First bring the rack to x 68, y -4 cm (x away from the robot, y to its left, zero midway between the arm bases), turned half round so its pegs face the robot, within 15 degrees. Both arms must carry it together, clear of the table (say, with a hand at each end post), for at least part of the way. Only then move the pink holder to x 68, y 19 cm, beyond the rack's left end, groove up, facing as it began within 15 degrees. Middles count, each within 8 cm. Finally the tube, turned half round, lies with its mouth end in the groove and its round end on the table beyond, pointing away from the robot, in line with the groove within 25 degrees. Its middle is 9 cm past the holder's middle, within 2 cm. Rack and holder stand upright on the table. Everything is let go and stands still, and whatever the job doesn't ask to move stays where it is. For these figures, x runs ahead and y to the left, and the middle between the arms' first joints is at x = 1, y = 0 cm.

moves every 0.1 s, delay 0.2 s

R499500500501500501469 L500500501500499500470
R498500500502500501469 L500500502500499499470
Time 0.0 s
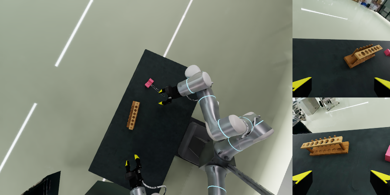C586 R525757263428565476505539592085e604680217 L471754150473565571569462561085e545671016

R493500500507501505481 L501501507500497498482
R488498500512501509500 L500501511500493496500
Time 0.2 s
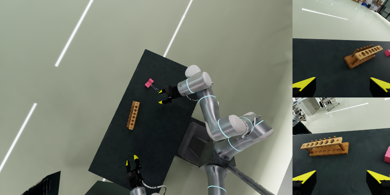C586 R525757263427565477505538592065e604680217 L471754150473565571569461562065e545671016

R484501496518503511500 L502502519499490495500
R479502496524504513500 L503502526498488494500
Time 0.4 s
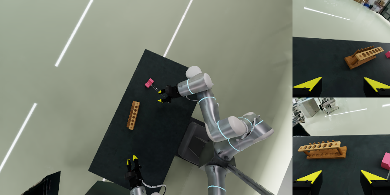C586 R523756265423562482504532595055e603681214 L471754151471565570564459564055e545670018

R478505491529504510500 L506501534498487493500
R477508490533506506500 L507499539498486493500
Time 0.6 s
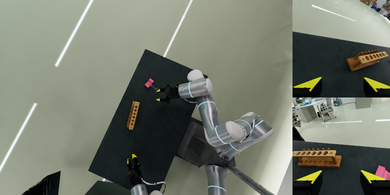C586 R518753268416555494505517598054e601684205 L470756153468567567555455571055e545667023

R479506489535507501500 L508498541498485493500
R481506488536508496500 L508498542497485493500
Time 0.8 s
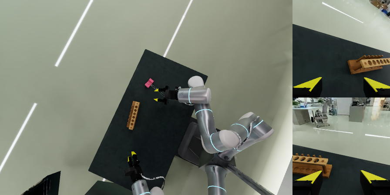C586 R514752269412547510510496599054e599692192 L470757157465570563541451577055e545663032

R484501490536509491500 L509499543497486493500
R486498490535510486500 L509499544497486493500
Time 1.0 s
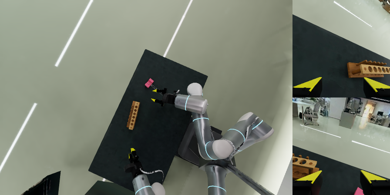C586 R510753270414542528518473595054e599704178 L470757163462573557525449582055e548658044

R488492490530508481500e526493452 L509500543497485492500
R488488489525507478500e529452469 L508500542497485492500
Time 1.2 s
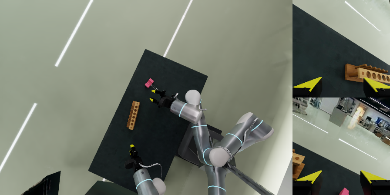C586 R508754271421540546522450584054e602714165 L470758169461576552510448585055e552654056

R486486484513503478500 L508499542497485493500
R486487483505499480500 L507500540497484493500
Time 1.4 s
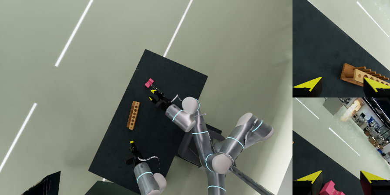C586 R507755273432541561518429568054e606712157 L471759176461580546494448585055e557651068

R487483485499498491500e526407538 L505499528497492497500
R487491485494496492500 L504499527497493497500
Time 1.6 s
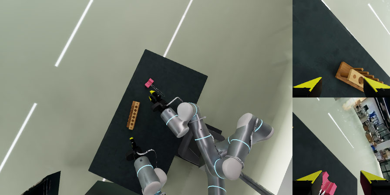C586 R507755272443546568504419558054e612695157 L472759182462583540477449583055e562650079

R491494494496495492500 L502501515499493496500
R489499487491493489500 L500499522498491497500
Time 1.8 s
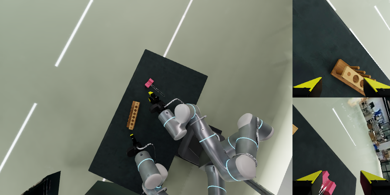C586 R505753270446549568497418557054e617677166 L473759187462585536470452582055e567650086

R488504489490489483500e529444605 L502503527499484492500
R483510480483485483500 L502501536498483492500
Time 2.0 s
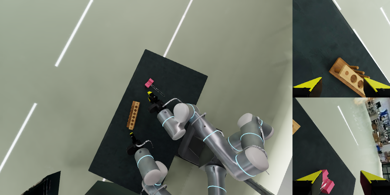C586 R504753271448554566488418557054e622663179 L473760190464587533463453580055e569650092

R481509481480482486500 L503501539498483492500
R481509483479479487500 L501501538498484492500
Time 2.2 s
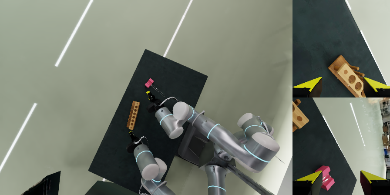C586 R502754270452564560470424558054e626654198 L473761194467590528448457574055e573652098

R480509487478477489500 L500502537498484492500
R479508487477477491500 L499502536498483492500
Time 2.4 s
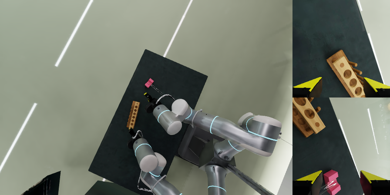C586 R499757267454577545451436559054e630651218 L474761201471593523434463566055e576655106

R478508488477475493500 L498504535498483492500
R476507487477474495500 L497505535498483492500
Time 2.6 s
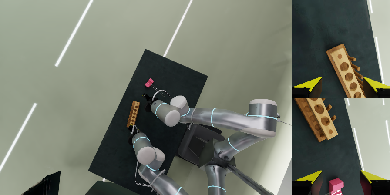C586 R496759265456586526435450556054e632655237 L475761207475595519423469556055e577660113

R477506490477476497500 L497506533498484492500
R477506491478476498500 L496506531498485493500
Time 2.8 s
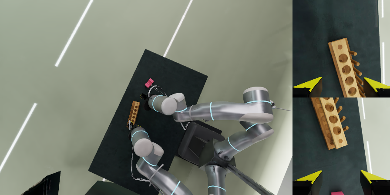C586 R493762262460591505420462547054e633661251 L476762213481597515414476545055e576666118

R480504493483482499500 L495506524499489495500
R482503496487488500500 L494506519500492497500
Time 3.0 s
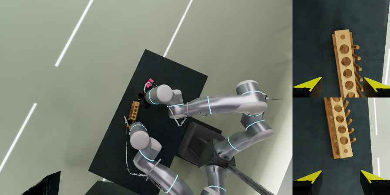C586 R490764260465592484411472535054e632670260 L477762219486598511407483533055e573673122

R488502496492492500500 L496505510500495498500
R491501498495497501500 L496504505
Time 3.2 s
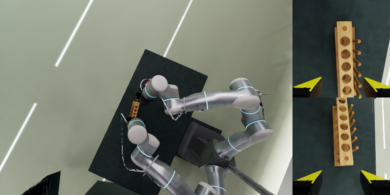C586 R487765259469590471406477526054e629677264 L476762224489599510404486526055e570679125

R496501498 L498503501
R499501499
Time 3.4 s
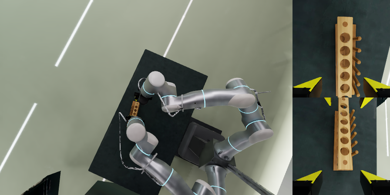C586 R485765258470589465405478523054e627681266 L476763225490599510404487524055e568682125

hold
hold
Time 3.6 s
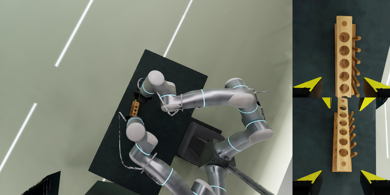C586 R485765258470588464405477523054e627682266 L475763226490599510404487524055e568682125

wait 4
R497505498 L499506501
R494511496 L498512503
R490524491 L496527504
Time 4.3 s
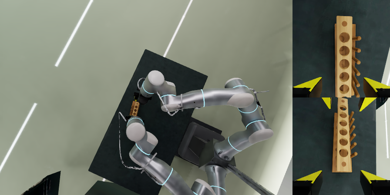C586 R485765258470588463405477523054e627682266 L475764226489599510404487524055e568683126

R487534488 L495538506
R488539486 L497545504
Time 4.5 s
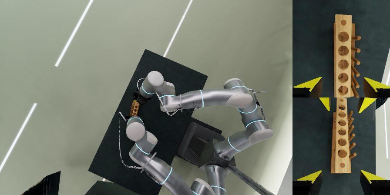C586 R483767257469588463405477523054e625684265 L474766226489599510404487523055e567684126

R490539486 L498546503
R494527491 L500532502
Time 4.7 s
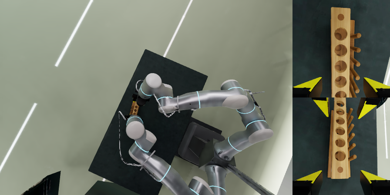C586 R480773255469588463406477523054e622687264 L473772227488599510404486523055e565688127

R497515496 L501518502
R498505500501500500460 L501506502500500499460
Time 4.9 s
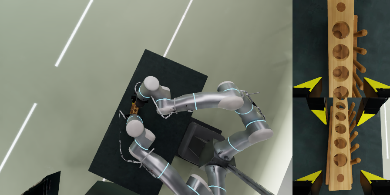C586 R478780252470588463405477523054e619690262 L472780228489599510404487523055e564692128

R499501501501500500460 L500501502500500500460
R500501500500500500460 L500500501500500500460
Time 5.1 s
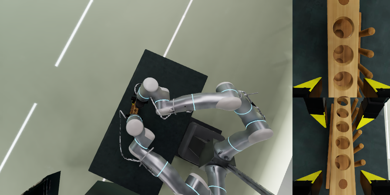C586 R478782251470588463405478523048e618691262 L472783228490599510404488523048e563694128

R500501500500500500466 L501500501500500500467
R500501499500500500466 L501500501500500500467
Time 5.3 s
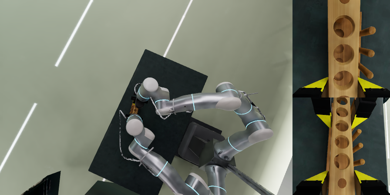C586 R478782252470588464405477523035e618691262 L472783228490599510403488523034e563695128

R500501499500500500466 L501500501500500500467
hold
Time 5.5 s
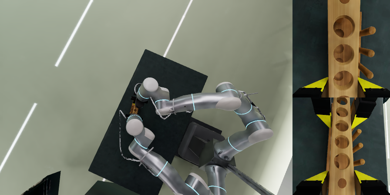C586 R478782252470588464405477523035e618691262 L472783228490599510403488523034e563695128

hold
R500497500 L501497501
R500494500 L500493500
R501484499 L500484500
R500475499 L500475500
R511468495500505501490 L507468496501504501490
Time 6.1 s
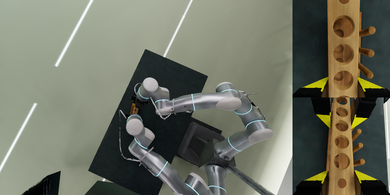C586 R478782252471588464405478522035e618691262 L473783228490599509403489523034e563694128

R522466489500509502490 L514466491501509501490
R544474478501513501490 L532473483501514500490
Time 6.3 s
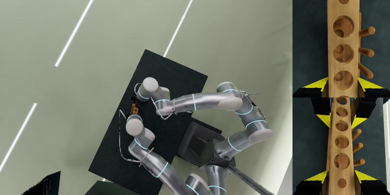C586 R479778251470588464405478524035e620688262 L473779227490599509404488525034e564692128

R559480472501517500490 L544480477501518499490
R570490465501517499490 L555488472500519498490
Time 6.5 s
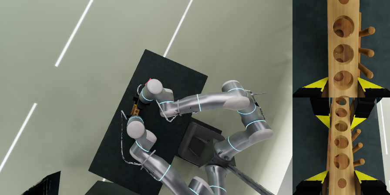C586 R484773248466588466408478533035e625681263 L476774225489599510407487533034e567685126

R572493464501518500490 L557491472500519498490
R571496463502518500490 L556493472500519498490
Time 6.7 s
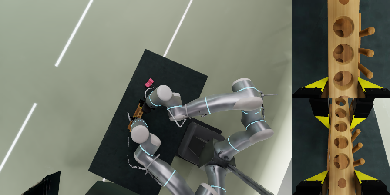C586 R494771242462588471414478547035e633671262 L483772221490599511412486546034e573674123

R569497463502517499490 L555494473501520497490
R554497471502512499490 L544494478501515497490
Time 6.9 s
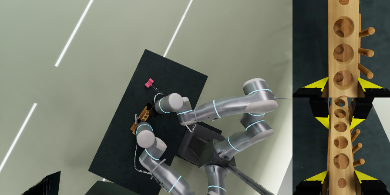C586 R507770235457587477423478560035e640661258 L493772215492599512420486559034e577665118

R540497478503509499490 L533494483501510498490
R521497490502505500490 L517493492501505500490
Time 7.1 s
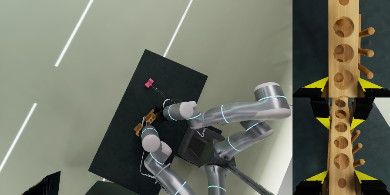C586 R519770228455588482431479569035e646652250 L502772210495599512429488569034e580659113

R509498497 L508494497
R502499501 L502495500
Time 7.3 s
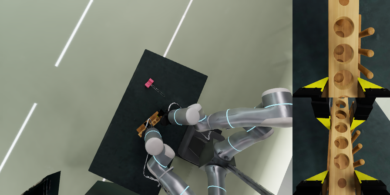C586 R526770224454588486435478573035e648647244 L508772207497599513433488574034e582655110

L500496501
L500496501
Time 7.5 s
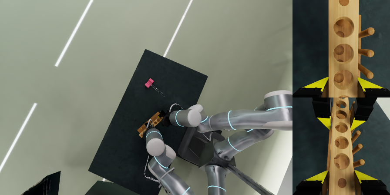C586 R527769223454588487435477573035e649646242 L509772207497599513434488574034e582654109

L500496501
L500496501
L500497501
L500498501
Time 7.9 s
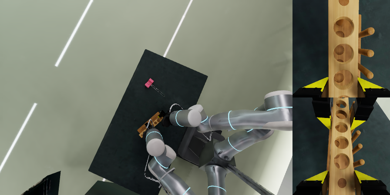C586 R527769223454588487435477573035e649646242 L509771207497599513434488574034e582654109

hold
hold
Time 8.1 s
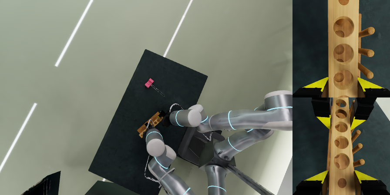C586 R527769223454588487435477573035e649646242 L509771207497599513434488574034e582654109

hold
R500501500500500500520
R500501500500500500520
R501498500500500500517
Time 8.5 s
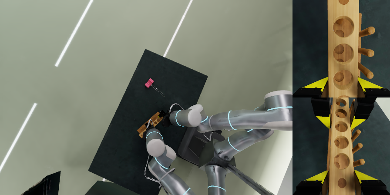C586 R527769223454588487435477573036e649646242 L509771207497599513434488574034e582654109

R501495499
R506485500
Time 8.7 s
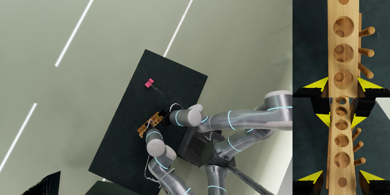C586 R527770224454588487435477573052e649646242 L509770207496599514434487574034e582654108

R510476501
R511468501
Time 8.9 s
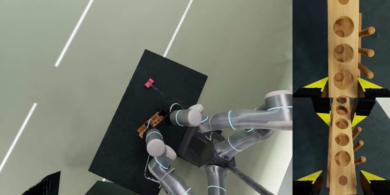C586 R528769224455588487435478573053e650645242 L509770207496599514434487574034e582654108

R511465502 L500502500
R508472504499501502500 L500502500500502500490
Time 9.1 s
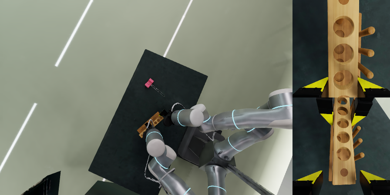C586 R531765225456589488435478573053e655644244 L509770207496599514434487574034e582654108

R505479506499502503500 L500502499500503500490
R504489512499506502500 L499501499500508500490
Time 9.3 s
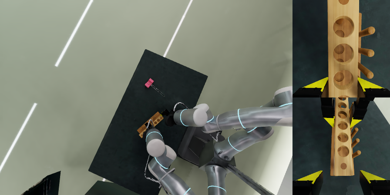C586 R533760226455589488436478573053e661643247 L509770207496599514434487574034e582654108

R503495517498509502500 L498500498500513500490
R503497524498512503500 L496499498500519499490
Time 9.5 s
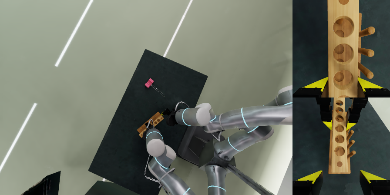C586 R534757227454588488437477574053e663642248 L509771207497599514435487575034e582654108

R505498529497515503500 L495498498500524499490
R506500532497518502500 L493497499501529500490
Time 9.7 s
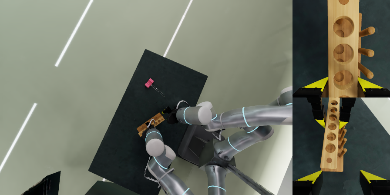C586 R534756231451587490444478580053e665641247 L509771207498599513447488584034e580654107

R506500533498519502500 L492497499501532500490
R506500533498520503500 L492498500501534499490
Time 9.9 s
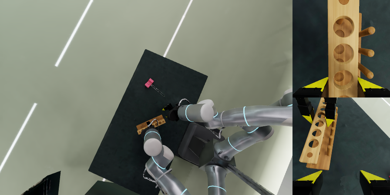C586 R535756237449586493455480587053e665640244 L509771207501599513465489593034e576655106

R506500533498521503500 L490497501501536499490
R507501534498521502500 L490497502501537499490
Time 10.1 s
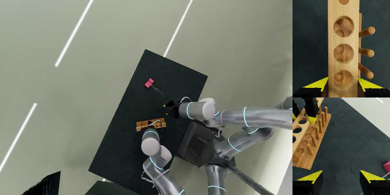C586 R536756243446584499469482593053e665638239 L509771206504599512491489599034e572656104

R506500533499520502500 L490497504501537499490
R505499532499520503500 L490498505501536499490
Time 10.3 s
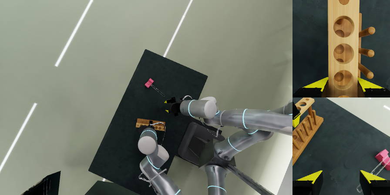C586 R537756249445583505484484597053e662636233 L508771206508599509519489597034e567659103

R505499531498521503500 L491499506501536499490
R505500528498521502500 L493501506501537499490
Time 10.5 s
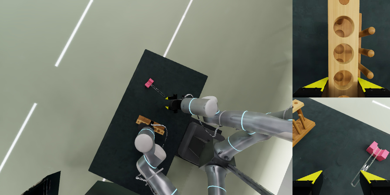C586 R538756256444582511500486599053e660636227 L507770206511599507546489588034e564661103

R503499524498520503500 L494502508501537500490
R500501517498519503500 L496502508501537500490
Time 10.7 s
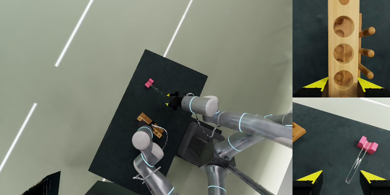C586 R540756261445582516512489599053e658636222 L506770206513599504564488576034e561664103

R500506513499519503500 L498501509500537500490
R499514506499518503500 L499501509500536500490
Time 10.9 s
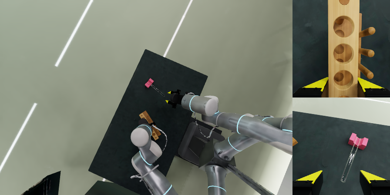C586 R541757267447581524532493595053e654636215 L504770207514599500586488549034e558668105

R499522503499516501500 L499501510501535500490
R499527500500512500500 L501504508500530500490
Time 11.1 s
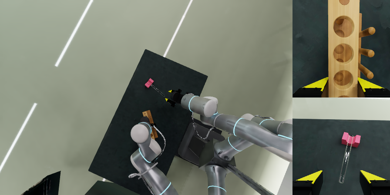C586 R541758269448580530546497589053e649638209 L504770208513599496597488523034e557671107

R497527498500510501500 L501506506500526500490
R499530498500507500500 L502512505500520500490
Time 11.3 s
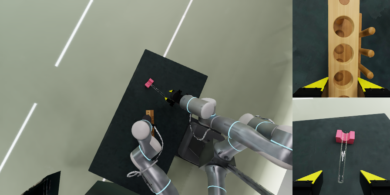C586 R541762270451580534556499583053e643641203 L503770209512599493599488498034e557674109

R499530498500504499500 L503517504500515499490
R499529499 L502522501499510499490
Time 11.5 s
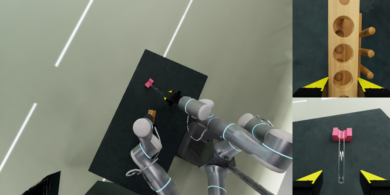C586 R541767270453580537562500578053e638645199 L503771210510599492597488480034e557676111

R499526499 L501523500499505500490
R499521499 L501522500
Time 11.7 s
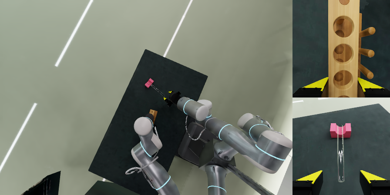C586 R541773270454580538565501576053e633649196 L504774211510599491595488471034e557677112

R499515499 L503521499
R498507499 L503516498
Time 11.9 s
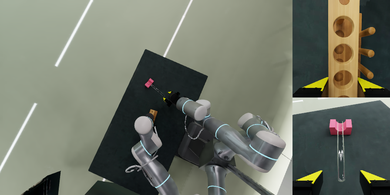C586 R541777270454580539565500576053e629652196 L503778211509599491594488469034e556679112

R498502499 L502512498
R497500498 L501507499
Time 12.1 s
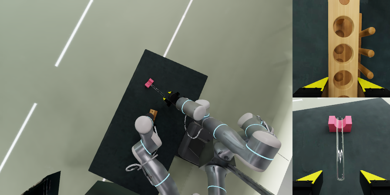C586 R542780270455580539565500576053e627653195 L503781211509599490594488469034e556680113

R497499498 L501505500
R498500498 L501503500
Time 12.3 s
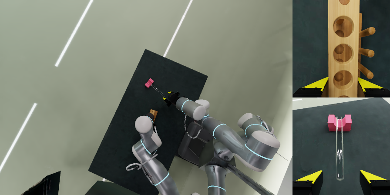C586 R542780270455580539565500576053e626654195 L504782211510599490594488469034e555680113

R499500499 L501503499
L501502499
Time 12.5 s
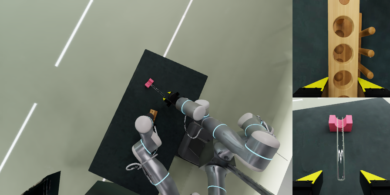C586 R541780270455580539564500576053e626654195 L504783211510599490594488469034e555680113

L501502499
L501502499
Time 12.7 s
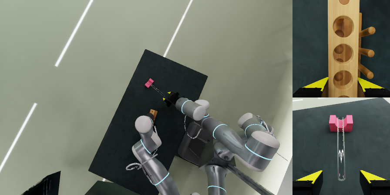C586 R541780269454580539564500577053e626654195 L504783211509599490594488469034e555680113

L501502499
L501502499
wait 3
R498503502 L500500500500500500519
R497506504 L500500500500500500519
R492516509 L500498501500500500516
R487524512500499500500 L499495501
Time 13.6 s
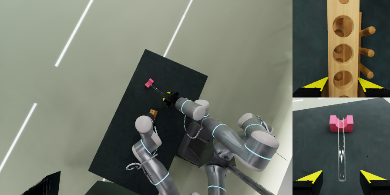C586 R540781270454580538564500577053e625655196 L504783211510599490594488468043e555681113

R485531515 L497488502
R486534516 L496481503
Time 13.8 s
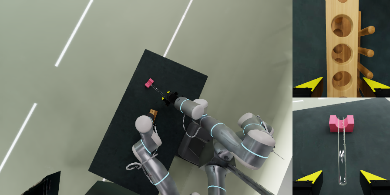C586 R539782271454580538564500577053e624656196 L504784210510599490594487468052e555681113

R487531514 L492463504509503498500
R488528512 L490450503517506495500
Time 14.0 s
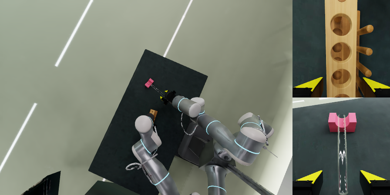C586 R535789274453580538564501577053e617662200 L504782210510599489594487468052e555680113

R492518508 L482434493527509490500
R496511505 L476425486534511487500
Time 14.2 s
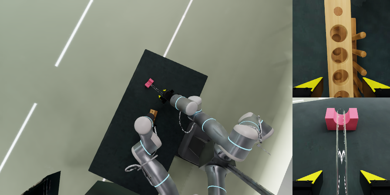C586 R532794277453580538564501577053e613667202 L504777212512599495592487462052e554678109

R498505502500499500460 L472425478535510485500
R499503500500499500460 L471428476535510485500
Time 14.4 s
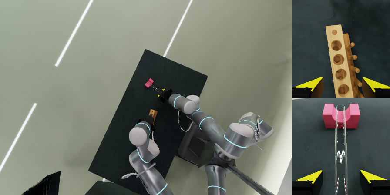C586 R531797278454580538564500577053e611670203 L503765214520597514586489450052e550673099

R500502500500500500460 L476448480525506489500
R500500500500500500479 L481468484515502492500
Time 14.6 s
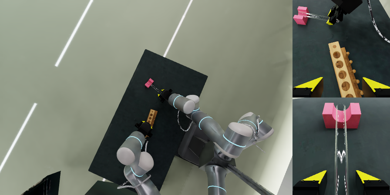C586 R531798278453580538564500577031e610671204 L500751211532589534579495439052e543671084

R500500500500500499480 L491485492507501496500
R500500500500500499480 L496494497
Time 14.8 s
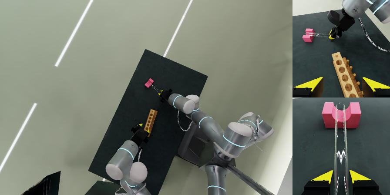C586 R531798278453580538564500577021e610671204 L496742208539580545576499435052e539672075

R500500500500499500480 L498497498
L499496499
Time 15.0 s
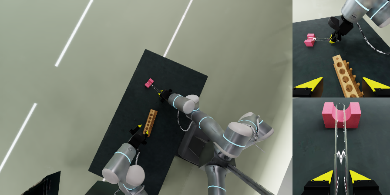C586 R531798278454580538564500577021e610671204 L494740207541577548576500435052e538673073

L498496499
L498496499
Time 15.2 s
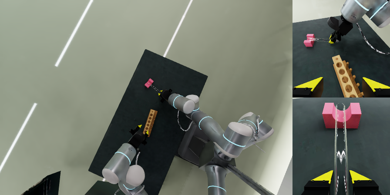C586 R530798278453580538563500578021e610671204 L495740207542577548576500435052e538673073

L499498500
L499498500
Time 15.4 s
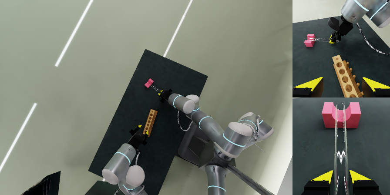C586 R530798278453580538563500578021e610671204 L494740207541577548576500435052e538672073

hold
hold
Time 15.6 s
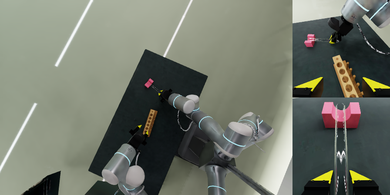C586 R531798278453580538563500578021e610671204 L494740207541577548576500435052e538672072

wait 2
R500497500
R500495500
R500482500
R499470499
R495457496500497501490
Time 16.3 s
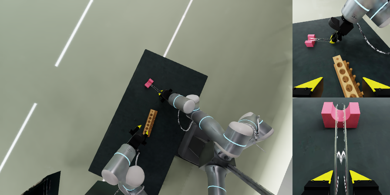C586 R531797278454580538563500578021e611669205 L494739207541577548576500435052e538672072

R493451493500494501490
R489446483499486502490
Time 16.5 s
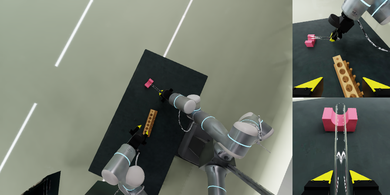C586 R532792278455581537562498578021e615664205 L494739207541577548576500435052e538672072

R487444474499478501490
R485446465497471500490
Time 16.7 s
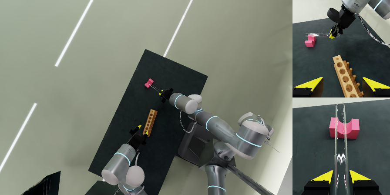C586 R530784276453581535556497583021e622657209 L494739207541577548576500435052e538672072

R482446458496465500490
R480454456495464501490
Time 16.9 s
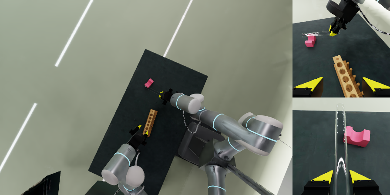C586 R529775271450582526538494592021e632649218 L494739207541577548576500435052e538672072

R479464457494466502490
R485476473494480503490e533520568
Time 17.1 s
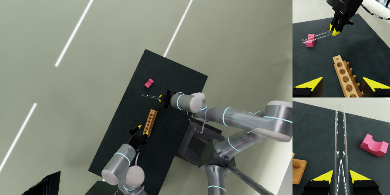C586 R526768262448584512511493599021e645645235 L494739207541577548576500435052e538672072

R485480470495478502490e520525552
R485486462498466499490
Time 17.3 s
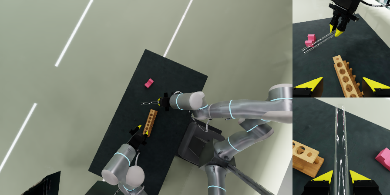C586 R523763255447585499489495599021e654648252 L494739207541577548576500435052e538672072

R479480453496464499490
R476477453496465500490
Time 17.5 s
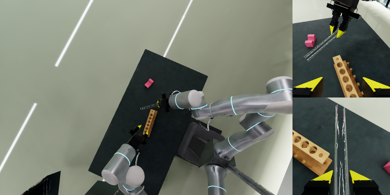C586 R522762249451586488469495595021e657652261 L494739207541577548576500435052e538672072

R479480461497473500490
R482485469497480500490
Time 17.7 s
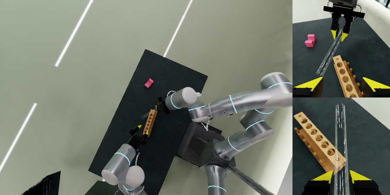C586 R520760241458587474444498583021e657657267 L494739207541577548576500435052e538672072

R488491481498488500490
R491495490499495500490
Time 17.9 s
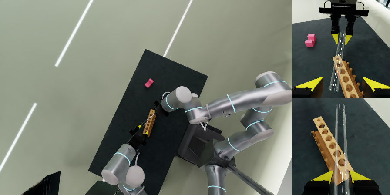C586 R517757234464587465429499571021e654660268 L494739207541577548576500435052e538672072

R496498496
R498499497
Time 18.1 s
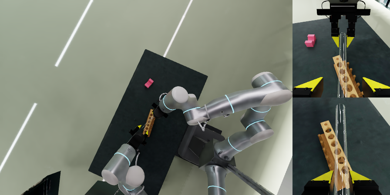C586 R515755231467587462425500566021e652662269 L494739207541577548576500435052e538672072

R499499498
hold
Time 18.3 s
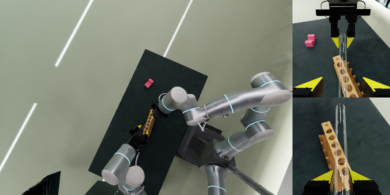C586 R515755231468587462424500565021e651662269 L494739207541577548576500435052e538672072

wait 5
L503506503
L505511506
L513524512
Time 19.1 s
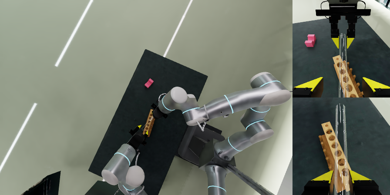C586 R514755230468587462424500565021e651662269 L494739207541577549576500435052e538672072

L519535517
L523541518
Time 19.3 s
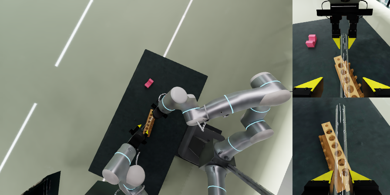C586 R514755230468587462424500565021e651662268 L494740208540577549577501436052e538673073

L523540518
L516528512
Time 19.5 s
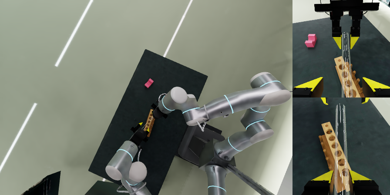C586 R514755230468587462424500565021e651662268 L497746212540577550577502436052e537674075

L511518507
L504509503500500500460
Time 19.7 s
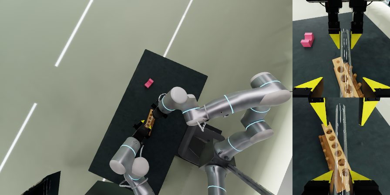C586 R514755230468587462424500565021e651662268 L500752215541577549576501436052e536676077

L502506501500500500460
L502505500499501500462
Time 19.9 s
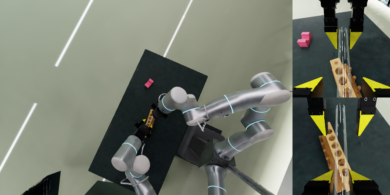C586 R514755230468587462424500565021e651662268 L502754216541577549576500435045e536677078

L501504500499500500480
L500503500500500500481
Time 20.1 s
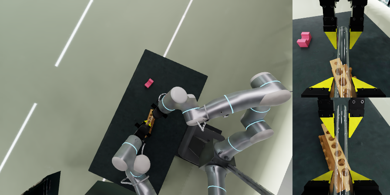C586 R514755230467587462424500565021e651662268 L502755216541577549576500435021e536678078

L500503500500500500481
L501503500
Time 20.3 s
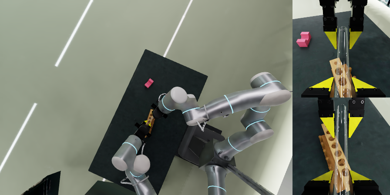C586 R514755230468587462424500565021e651662268 L502755216541577549576500435021e536678078

L501503500
L500502500
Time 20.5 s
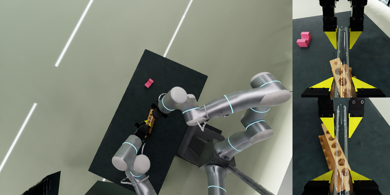C586 R514755231468587462424500565021e651662268 L502755216541577549576500435021e536678078

L500502500
L500502500
L500502500
L500502500
L500502499
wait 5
R500500500500500500540 L500501500
R500500500500500500540
R501499502500500500540
R502499505500500500525
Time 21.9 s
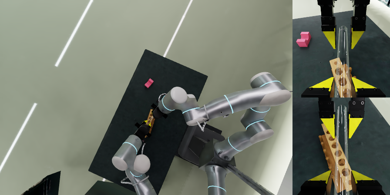C586 R514755230468586462424500565037e651662268 L502755216541577549576500435021e536678078

R508492511500501500511 L499499500
R513486517
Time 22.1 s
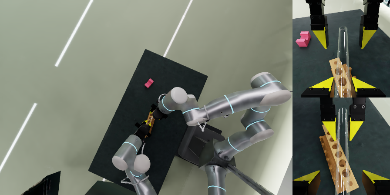C586 R514755230467586462423500564064e652662269 L502756216541577548576500435021e536678078

R514482523
R513481525 L500499499
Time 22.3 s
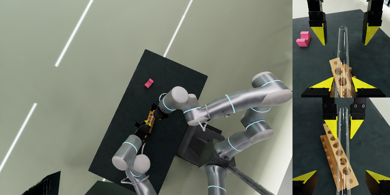C586 R516753231468587462423500564071e654661269 L502755216541577549576500435021e536678078

R508491527500501499500 L497500492500496500490
R503500528 L495501485500492500490
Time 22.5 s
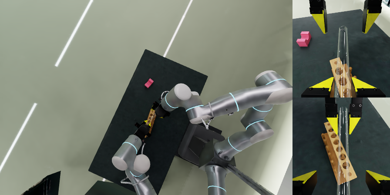C586 R519750235468587462423500564071e657661271 L502755216541577549576500435021e536678078

R498510536502501498500 L490502467499487500490
R497516543502502498500 L486503453498482500490
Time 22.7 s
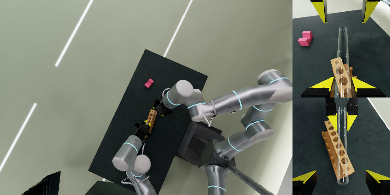C586 R520748239468587462423500564071e660661272 L502756216539577550579500438021e536677076

R495521550502502498500 L481504436497476499490
R496524554502502497500 L479504425497472499490
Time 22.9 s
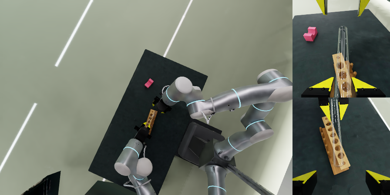C586 R520749245469587463423500563071e659661273 L500756211533577554585500447021e536674070

R496525557502503496500 L479505418497471500490
R495525557503502497500 L479505417497470500490
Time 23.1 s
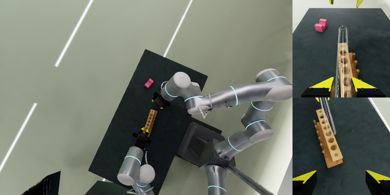C586 R519752251470588464422499563071e659663273 L497757203526578557591499459021e538670063

R495525557503502497500 L480506417497469499490
R496526557503502497500 L480505419497469500490
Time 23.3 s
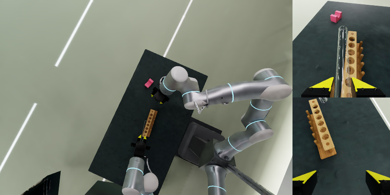C586 R518757264472590466423500563071e656665275 L491759185510579560599498485021e542664050

R495525557502503497500 L481505420497470500490
R496526557502503497500 L481504421497471500490
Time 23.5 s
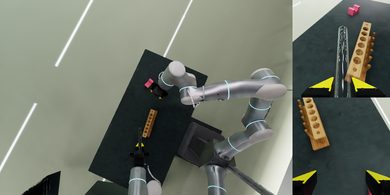C586 R517761274473591468422499563071e653668276 L486761170497580559600497509020e547659041

R495525556503502497500 L480504423497471500490
R496525554503502497500 L479503424496470501490
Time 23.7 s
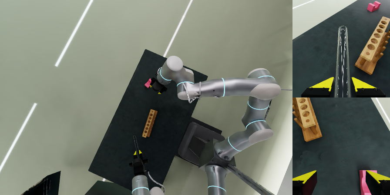C586 R516764283474592469423500564071e650671276 L482762155485582556595497530020e552655036

R496523548502502497500 L482502433496474501490
R498521542502502497500 L484501443497479502490
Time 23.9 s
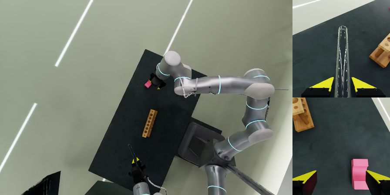C586 R515768293476593471423499564071e647674277 L477764140474583549586497551020e557652032

R498516532502502498500 L488499459498484502490
R499512524 L493501470498489501490
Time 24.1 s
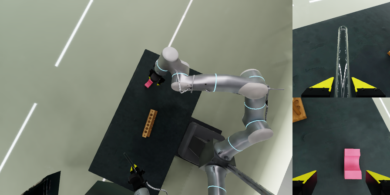C586 R514772302477593472423500564071e643678278 L473765128465584542575498566020e562648032

R500508515 L497500485498495500490
R501505509 L500500494499498500490
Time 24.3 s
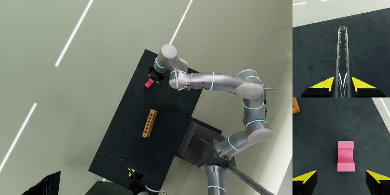C586 R514774307478594473423500564071e641680278 L471765120460584537567499574020e564646032

R502504505
R502503504
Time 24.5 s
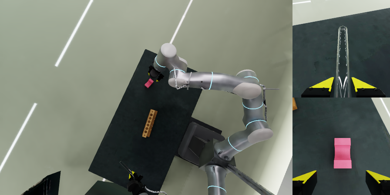C586 R513775309477594474424500565071e640682278 L471765117459584535565500576020e565645033

R502503504
R502502503
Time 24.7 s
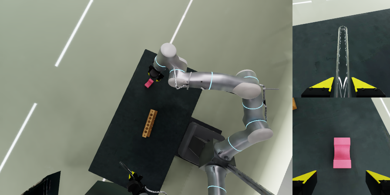C586 R513775309478594474424500565071e640682278 L470765117459584535565500576020e566645033

R501501501
hold
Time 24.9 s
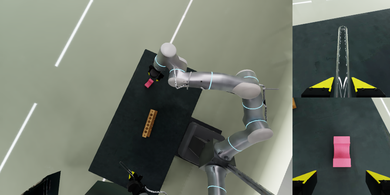C586 R514776310478594474424500565071e640682278 L471765117459584535565500576020e566645033

hold
R498507498
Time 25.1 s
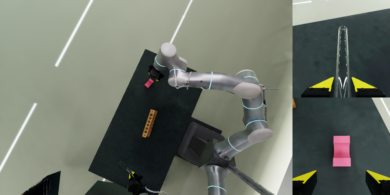C586 R514776310478594474424500565071e640682278 L471765117459584535565500576020e566645033

R497514497
R494529493
R492541489
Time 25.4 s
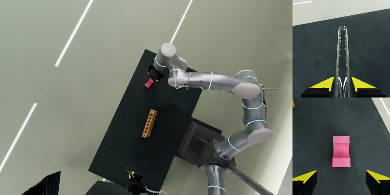C586 R513777310477594474424500565071e639683278 L471765117459584535565500576020e566645033

R492547486
R493547485
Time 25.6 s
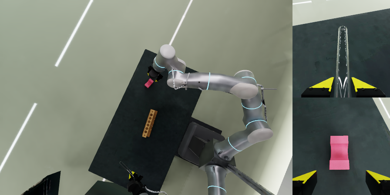C586 R511781309476594474424499565071e637685278 L471765117459584535565500576020e566645033

R496531490
R498517494
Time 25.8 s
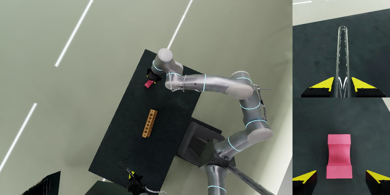C586 R510788307477594474424499565071e635687278 L471765117459584535565500576020e566645033

R498505498500500500460
R498502500500500500460
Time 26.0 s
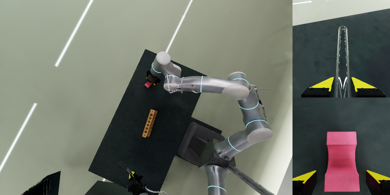C586 R509796304478594474424500565071e632690277 L471765117459584535565500576020e566645033

R499500500500500500460
R500500500500500500460
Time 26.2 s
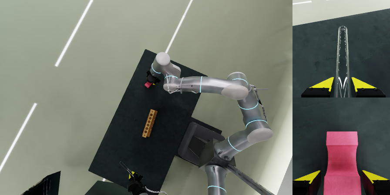C586 R509797304478594474424500565049e632691277 L471765117459584535565500576020e566645033

R500500500500500500461
R500500500500500500461
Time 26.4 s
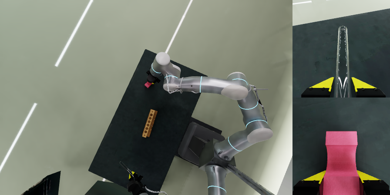C586 R509797304478594474424500565040e631691277 L471765117459584535565500576020e566645033

hold
hold
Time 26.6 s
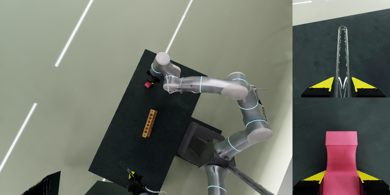C586 R509797304478594474424500565040e631691277 L471765117459584535565500576020e566645033

R500496500
R500492500
R499478500
R498466500
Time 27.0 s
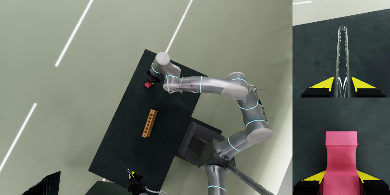C586 R509796304479594474424501565040e632691277 L471765117459584535565500576020e566645033

R496455497
R495452495
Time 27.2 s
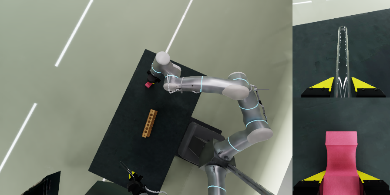C586 R510793304480594473424502565040e632689277 L471765117459584535565500576020e566645033

R494453486
R493456477
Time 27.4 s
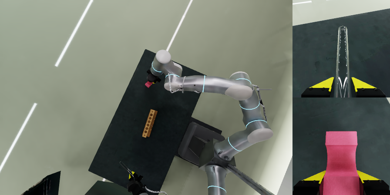C586 R510786303480594474424502565040e634686276 L471765117459584535565500576020e566645033

R492468462
R491479452
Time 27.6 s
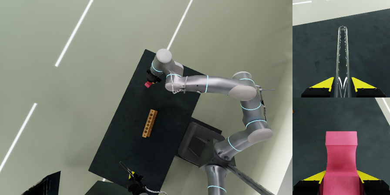C586 R509778301479594474424501565040e636683275 L471765117459584535565500576020e566645033

R491491438
R490497430
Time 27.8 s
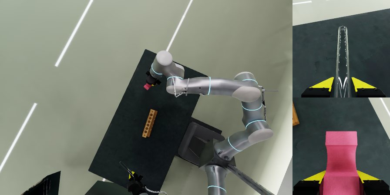C586 R507772294478594474425501566040e637679273 L471765117459584535565500576020e566645033

R489499422
R489500418
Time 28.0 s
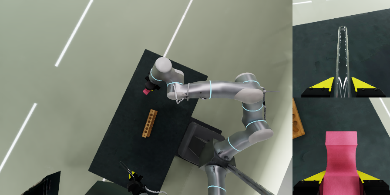C586 R505771283477594474425500566040e636676271 L471765117459584535565500576020e566645033

R489500415
R489500415
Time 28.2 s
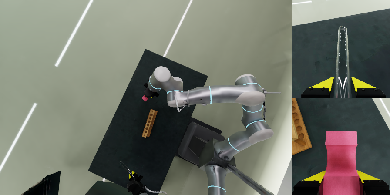C586 R503771269477594474425500567040e635674267 L471765117459584535565500576020e566645033

R488500415500497500490
R488500415
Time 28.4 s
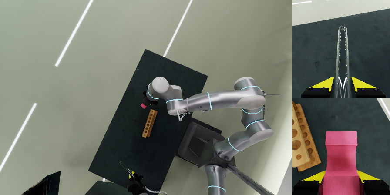C586 R500771253477594474425501567040e633672263 L471765117459584535565500576020e566645033

R489500415
R489500415501497500490
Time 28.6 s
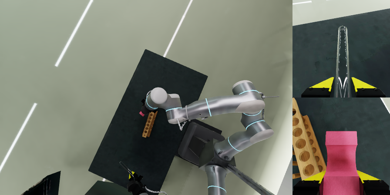C586 R498770238477594474425501566040e629670258 L471765117459584535565500576020e566645033

R489500415501497500490
R488501415
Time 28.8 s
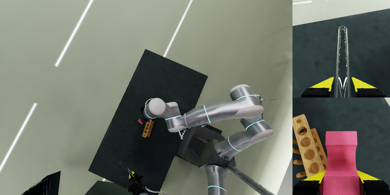C586 R496770223478594473425501566040e626670252 L471765117459584535565500576020e566645033

R487500416
R488500418
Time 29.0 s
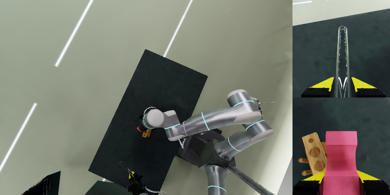C586 R494770207478594474425501566040e622669244 L471765117459584535565500576020e566645033

R489499425
R490499431
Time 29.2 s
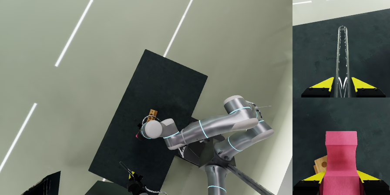C586 R491771193478594474425501566040e618670237 L471765117459584535565500576020e566645033

R491502444
R493504454
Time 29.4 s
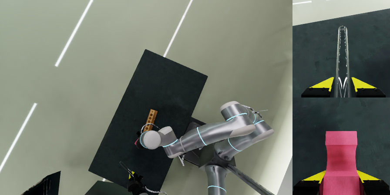C586 R489770179478594474424501565040e615671229 L471765117459584535565500576020e566645033

R496515468
R497524478
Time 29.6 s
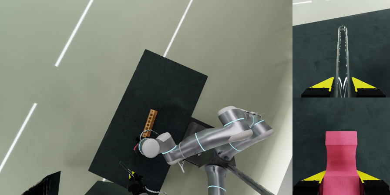C586 R488771169478594474424501565040e612673224 L471765117459584535565500576020e566645033

R499534488
R500539496
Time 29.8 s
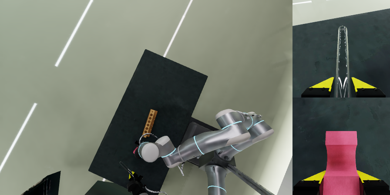C586 R487773163478594473424500565040e610675220 L471765117459584535565500576020e566645033

R501542501
R503543502
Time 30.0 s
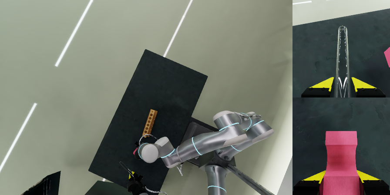C586 R486779161477594473423500564040e608677218 L471765117459584535565500576020e566645033

R503536501
R503530501
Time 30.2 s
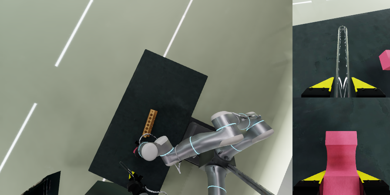C586 R486786161477594473424500564040e606680218 L471765117459584535565500576020e566645033

R501519500
R501511501
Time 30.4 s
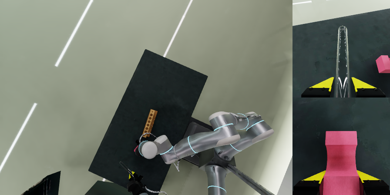C586 R486793161478594473424500564040e605683217 L471765117459584535565500576020e566645033

R500505500
R499502500
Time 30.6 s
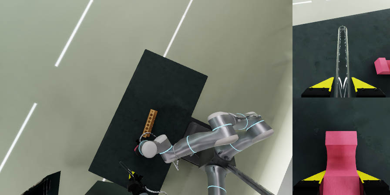C586 R487796161478594473424500564040e604685217 L471765117459584535565500576020e566645033

hold
hold
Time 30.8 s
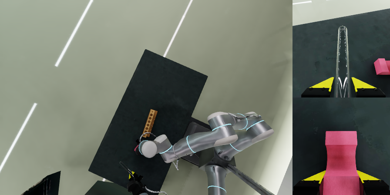C586 R487797161478594473423501564040e604685216 L471765117459584535565500576020e566645033

hold
hold
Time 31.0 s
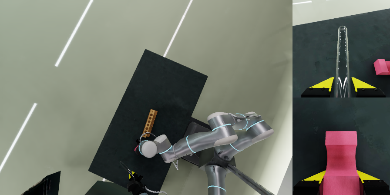C586 R487797161478594474423501564040e604685216 L471765117459584535565500576020e566645033

R500500501500500500533
R500500501500500500533
R500497500500500500528
R501495500500500500509
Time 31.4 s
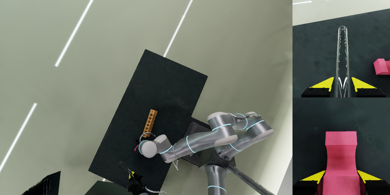C586 R487797161478594474424501564053e604685216 L471765117459584535565500576020e566645033

R502478502
R504461503
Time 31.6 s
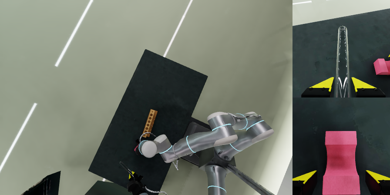C586 R487797161478594474424501565071e604685217 L471765117459584535565500576020e566645033

R504445506
R505438509 L500499500
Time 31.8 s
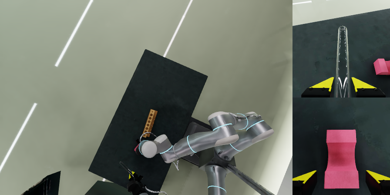C586 R488795162479594474424501564071e604684217 L471765117459584535565500576020e566645033

R512438522498500503500 L500499501
R518439534497500504500
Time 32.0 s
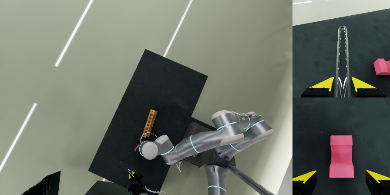C586 R489784164479594474424501565071e608678220 L471765117459584535565500576020e566645033

R526455549496500503500 L505502508
R529468557495501504500 L510503516
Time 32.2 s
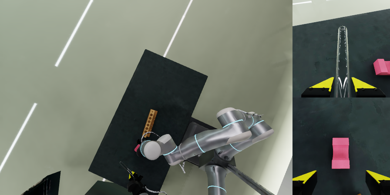C586 R491773168478594473423500564071e613671225 L471765117459584535565500576020e566645033

R533481561495501503500 L522507534
R535487563496501502500 L530509547
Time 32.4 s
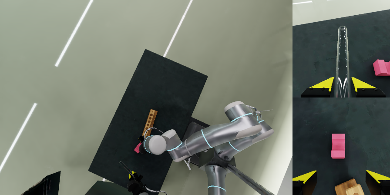C586 R496765177475592470423500564071e621665233 L471765118459584535564500577020e566645035

R533487563496502503500 L538512556498503500490
R532487562496501504500 L539512557498503500490
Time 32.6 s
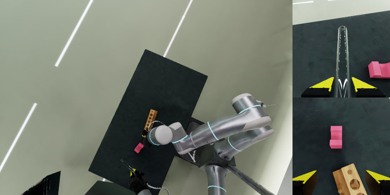C586 R502762188473591468423500564071e628662243 L475766124458584535562499578020e566644040

R529489554496501503500 L536511553498503501490
R524490547496502502500 L533511548498503501490
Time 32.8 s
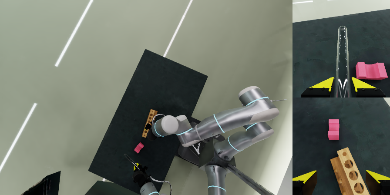C586 R508759199471589465423499564071e636660252 L481768134458584535562499578020e566643048

R515493529497501501500 L522509531498503500490
R509495516 L513505516498503500490
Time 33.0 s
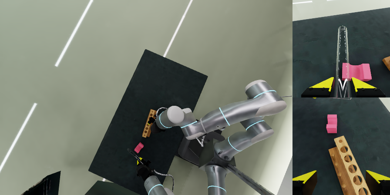C586 R513758209469588463423499564071e643659258 L487769144458584535563499578021e567642057

R505498504 L504501505
R503499500 L501500503
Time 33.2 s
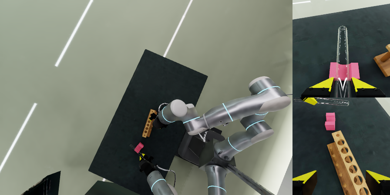C586 R515757214468587462424500565071e647659262 L491771149459584534564500577021e568642063

R502500499
hold
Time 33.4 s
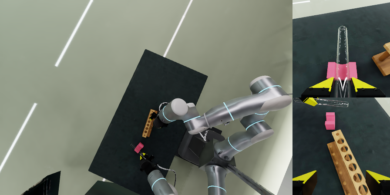C586 R515756215468587462424500565071e648659263 L491771150459584534565500576021e568642063

hold
hold
hold
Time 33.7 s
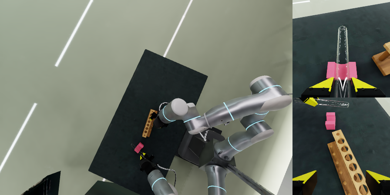C586 R516756215468587462424500565071e648659263 L491771150459585534565501576021e568642064

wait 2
L497500502
L494500505
L483500514
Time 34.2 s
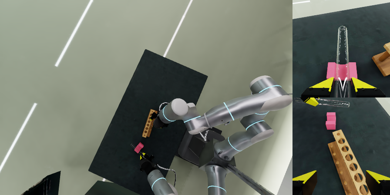C586 R516756215468587462424500565071e648659263 L491771150459584534565501576021e568642064

L475501522
L468506527
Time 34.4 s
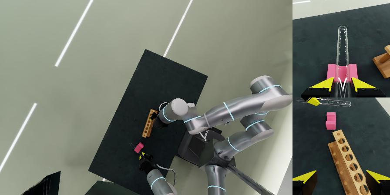C586 R516756215468587462424500565071e648659263 L489771151459585534564500577021e567643065

L467512528
L469525525
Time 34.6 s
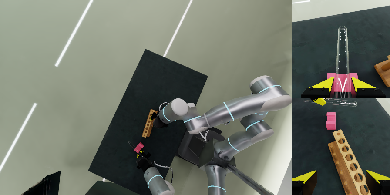C586 R516756215468587462424500565071e648659263 L484771156459584534564500577021e565645067

L472533522
L483540513
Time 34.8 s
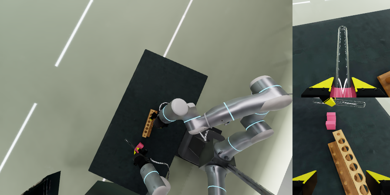C586 R516756215468587462424500565071e648659263 L478772161458584535564500576021e561649071

L492542506
L499541501
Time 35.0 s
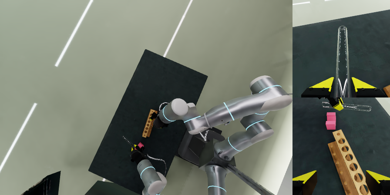C586 R516756215468587462424500565071e648659263 L473778165458584535565500576021e556654076

L501539499
L501528499
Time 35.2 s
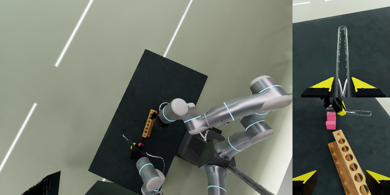C586 R516756215468587462424500565071e648659263 L471785166458584535564500577021e552658079

L502519499
L501509500
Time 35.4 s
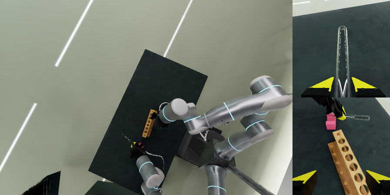C586 R516756215468587462424500565071e648659263 L471791166458584534564500577021e549662081

L501506500
L500503500
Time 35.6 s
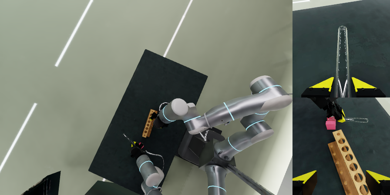C586 R516756215468587462424500565071e648659263 L471794166459585534564500577021e548664081

hold
hold
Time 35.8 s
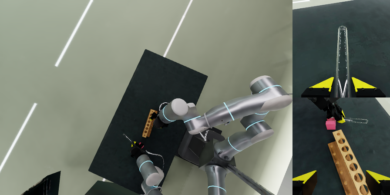C586 R516756215468587462424500565071e648659263 L471795166459585534564500577021e547664082

hold
hold
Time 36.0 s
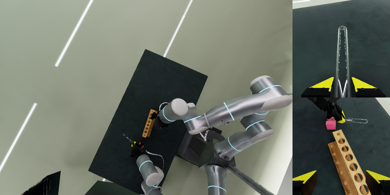C586 R516756215468587462424500565071e648659263 L471795166459585534564500576021e547664082

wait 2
L500500500500500501527
L500500500500500500527
L501500499500500500521
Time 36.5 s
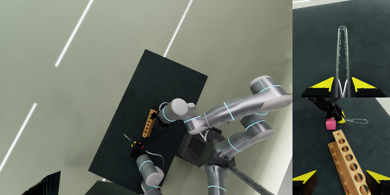C586 R516756215468587462424500565071e648659263 L471795166459584534565501576023e547664082

hold
L505488495
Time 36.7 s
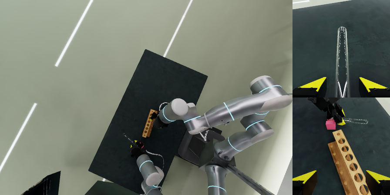C586 R516756215468587462424500565071e648659263 L472795166459584534565501576044e547664082

L510478491
L516463485
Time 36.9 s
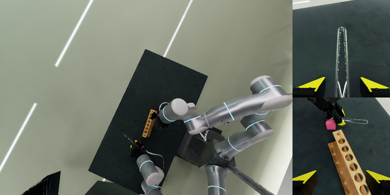C586 R516756215468587462424500565071e648659263 L472794166459584534565501576045e548664081

L521453481500499500500
L525447477
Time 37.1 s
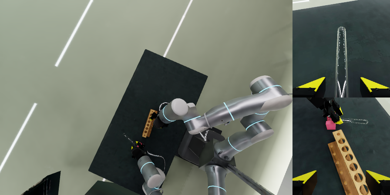C586 R516756215468587462424500565071e648659263 L475791164459585534565501576045e550660079

L528443477
L526451478501500501509
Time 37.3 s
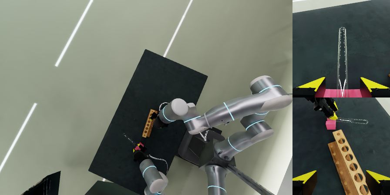C586 R516756215468587462424500565071e648659263 L479784159460585533564501577045e556653075

L524458481502500501509
L515473488502500501505
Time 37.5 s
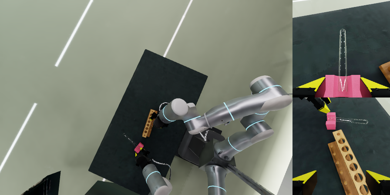C586 R516756215468587462424500565071e648659263 L485775155460585533564501577047e563646069

L508486494
L503495497
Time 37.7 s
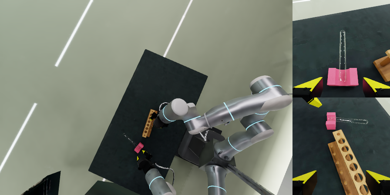C586 R516756215468587462424500565071e648659263 L489768151459585534564501576054e569642064

L501498498
hold
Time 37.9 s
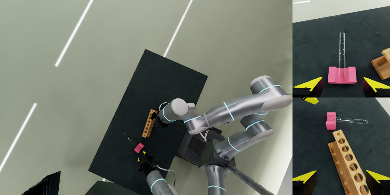C586 R516756215468587462424500565071e648659263 L490766151459585534565500576054e571641062

hold
hold
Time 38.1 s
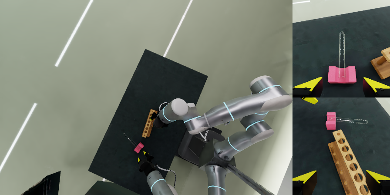C586 R516756215468587462424500565071e648659263 L490766151459585534565500576054e571640062

hold
hold
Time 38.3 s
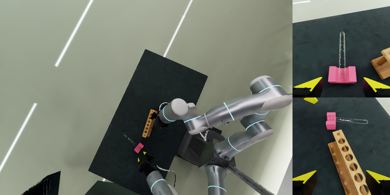C586 R516756215468587462424500565071e648659263 L490766150459585534564500576054e571640062

hold
hold
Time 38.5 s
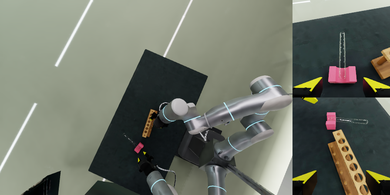C586 R516756215468587462424500565071e648659263 L490766150459585534564500576054e571640062

hold
hold
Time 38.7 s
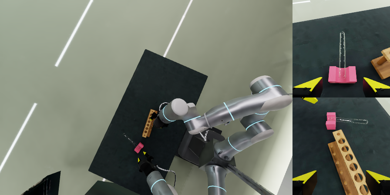C586 R516756215468587462424500565071e648659263 L490766150459585534564500577054e571640062

hold
hold
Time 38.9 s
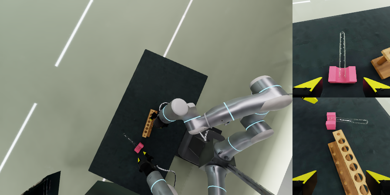C586 R516756215468587462424500565071e648659263 L490766150459585534564500577054e571640062

hold
hold
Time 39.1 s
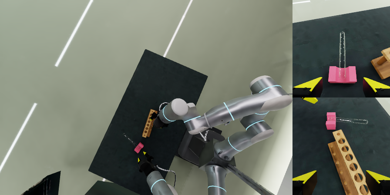C586 R516756215468587462424500565071e648659263 L490766150459585534564500577054e571640062

done
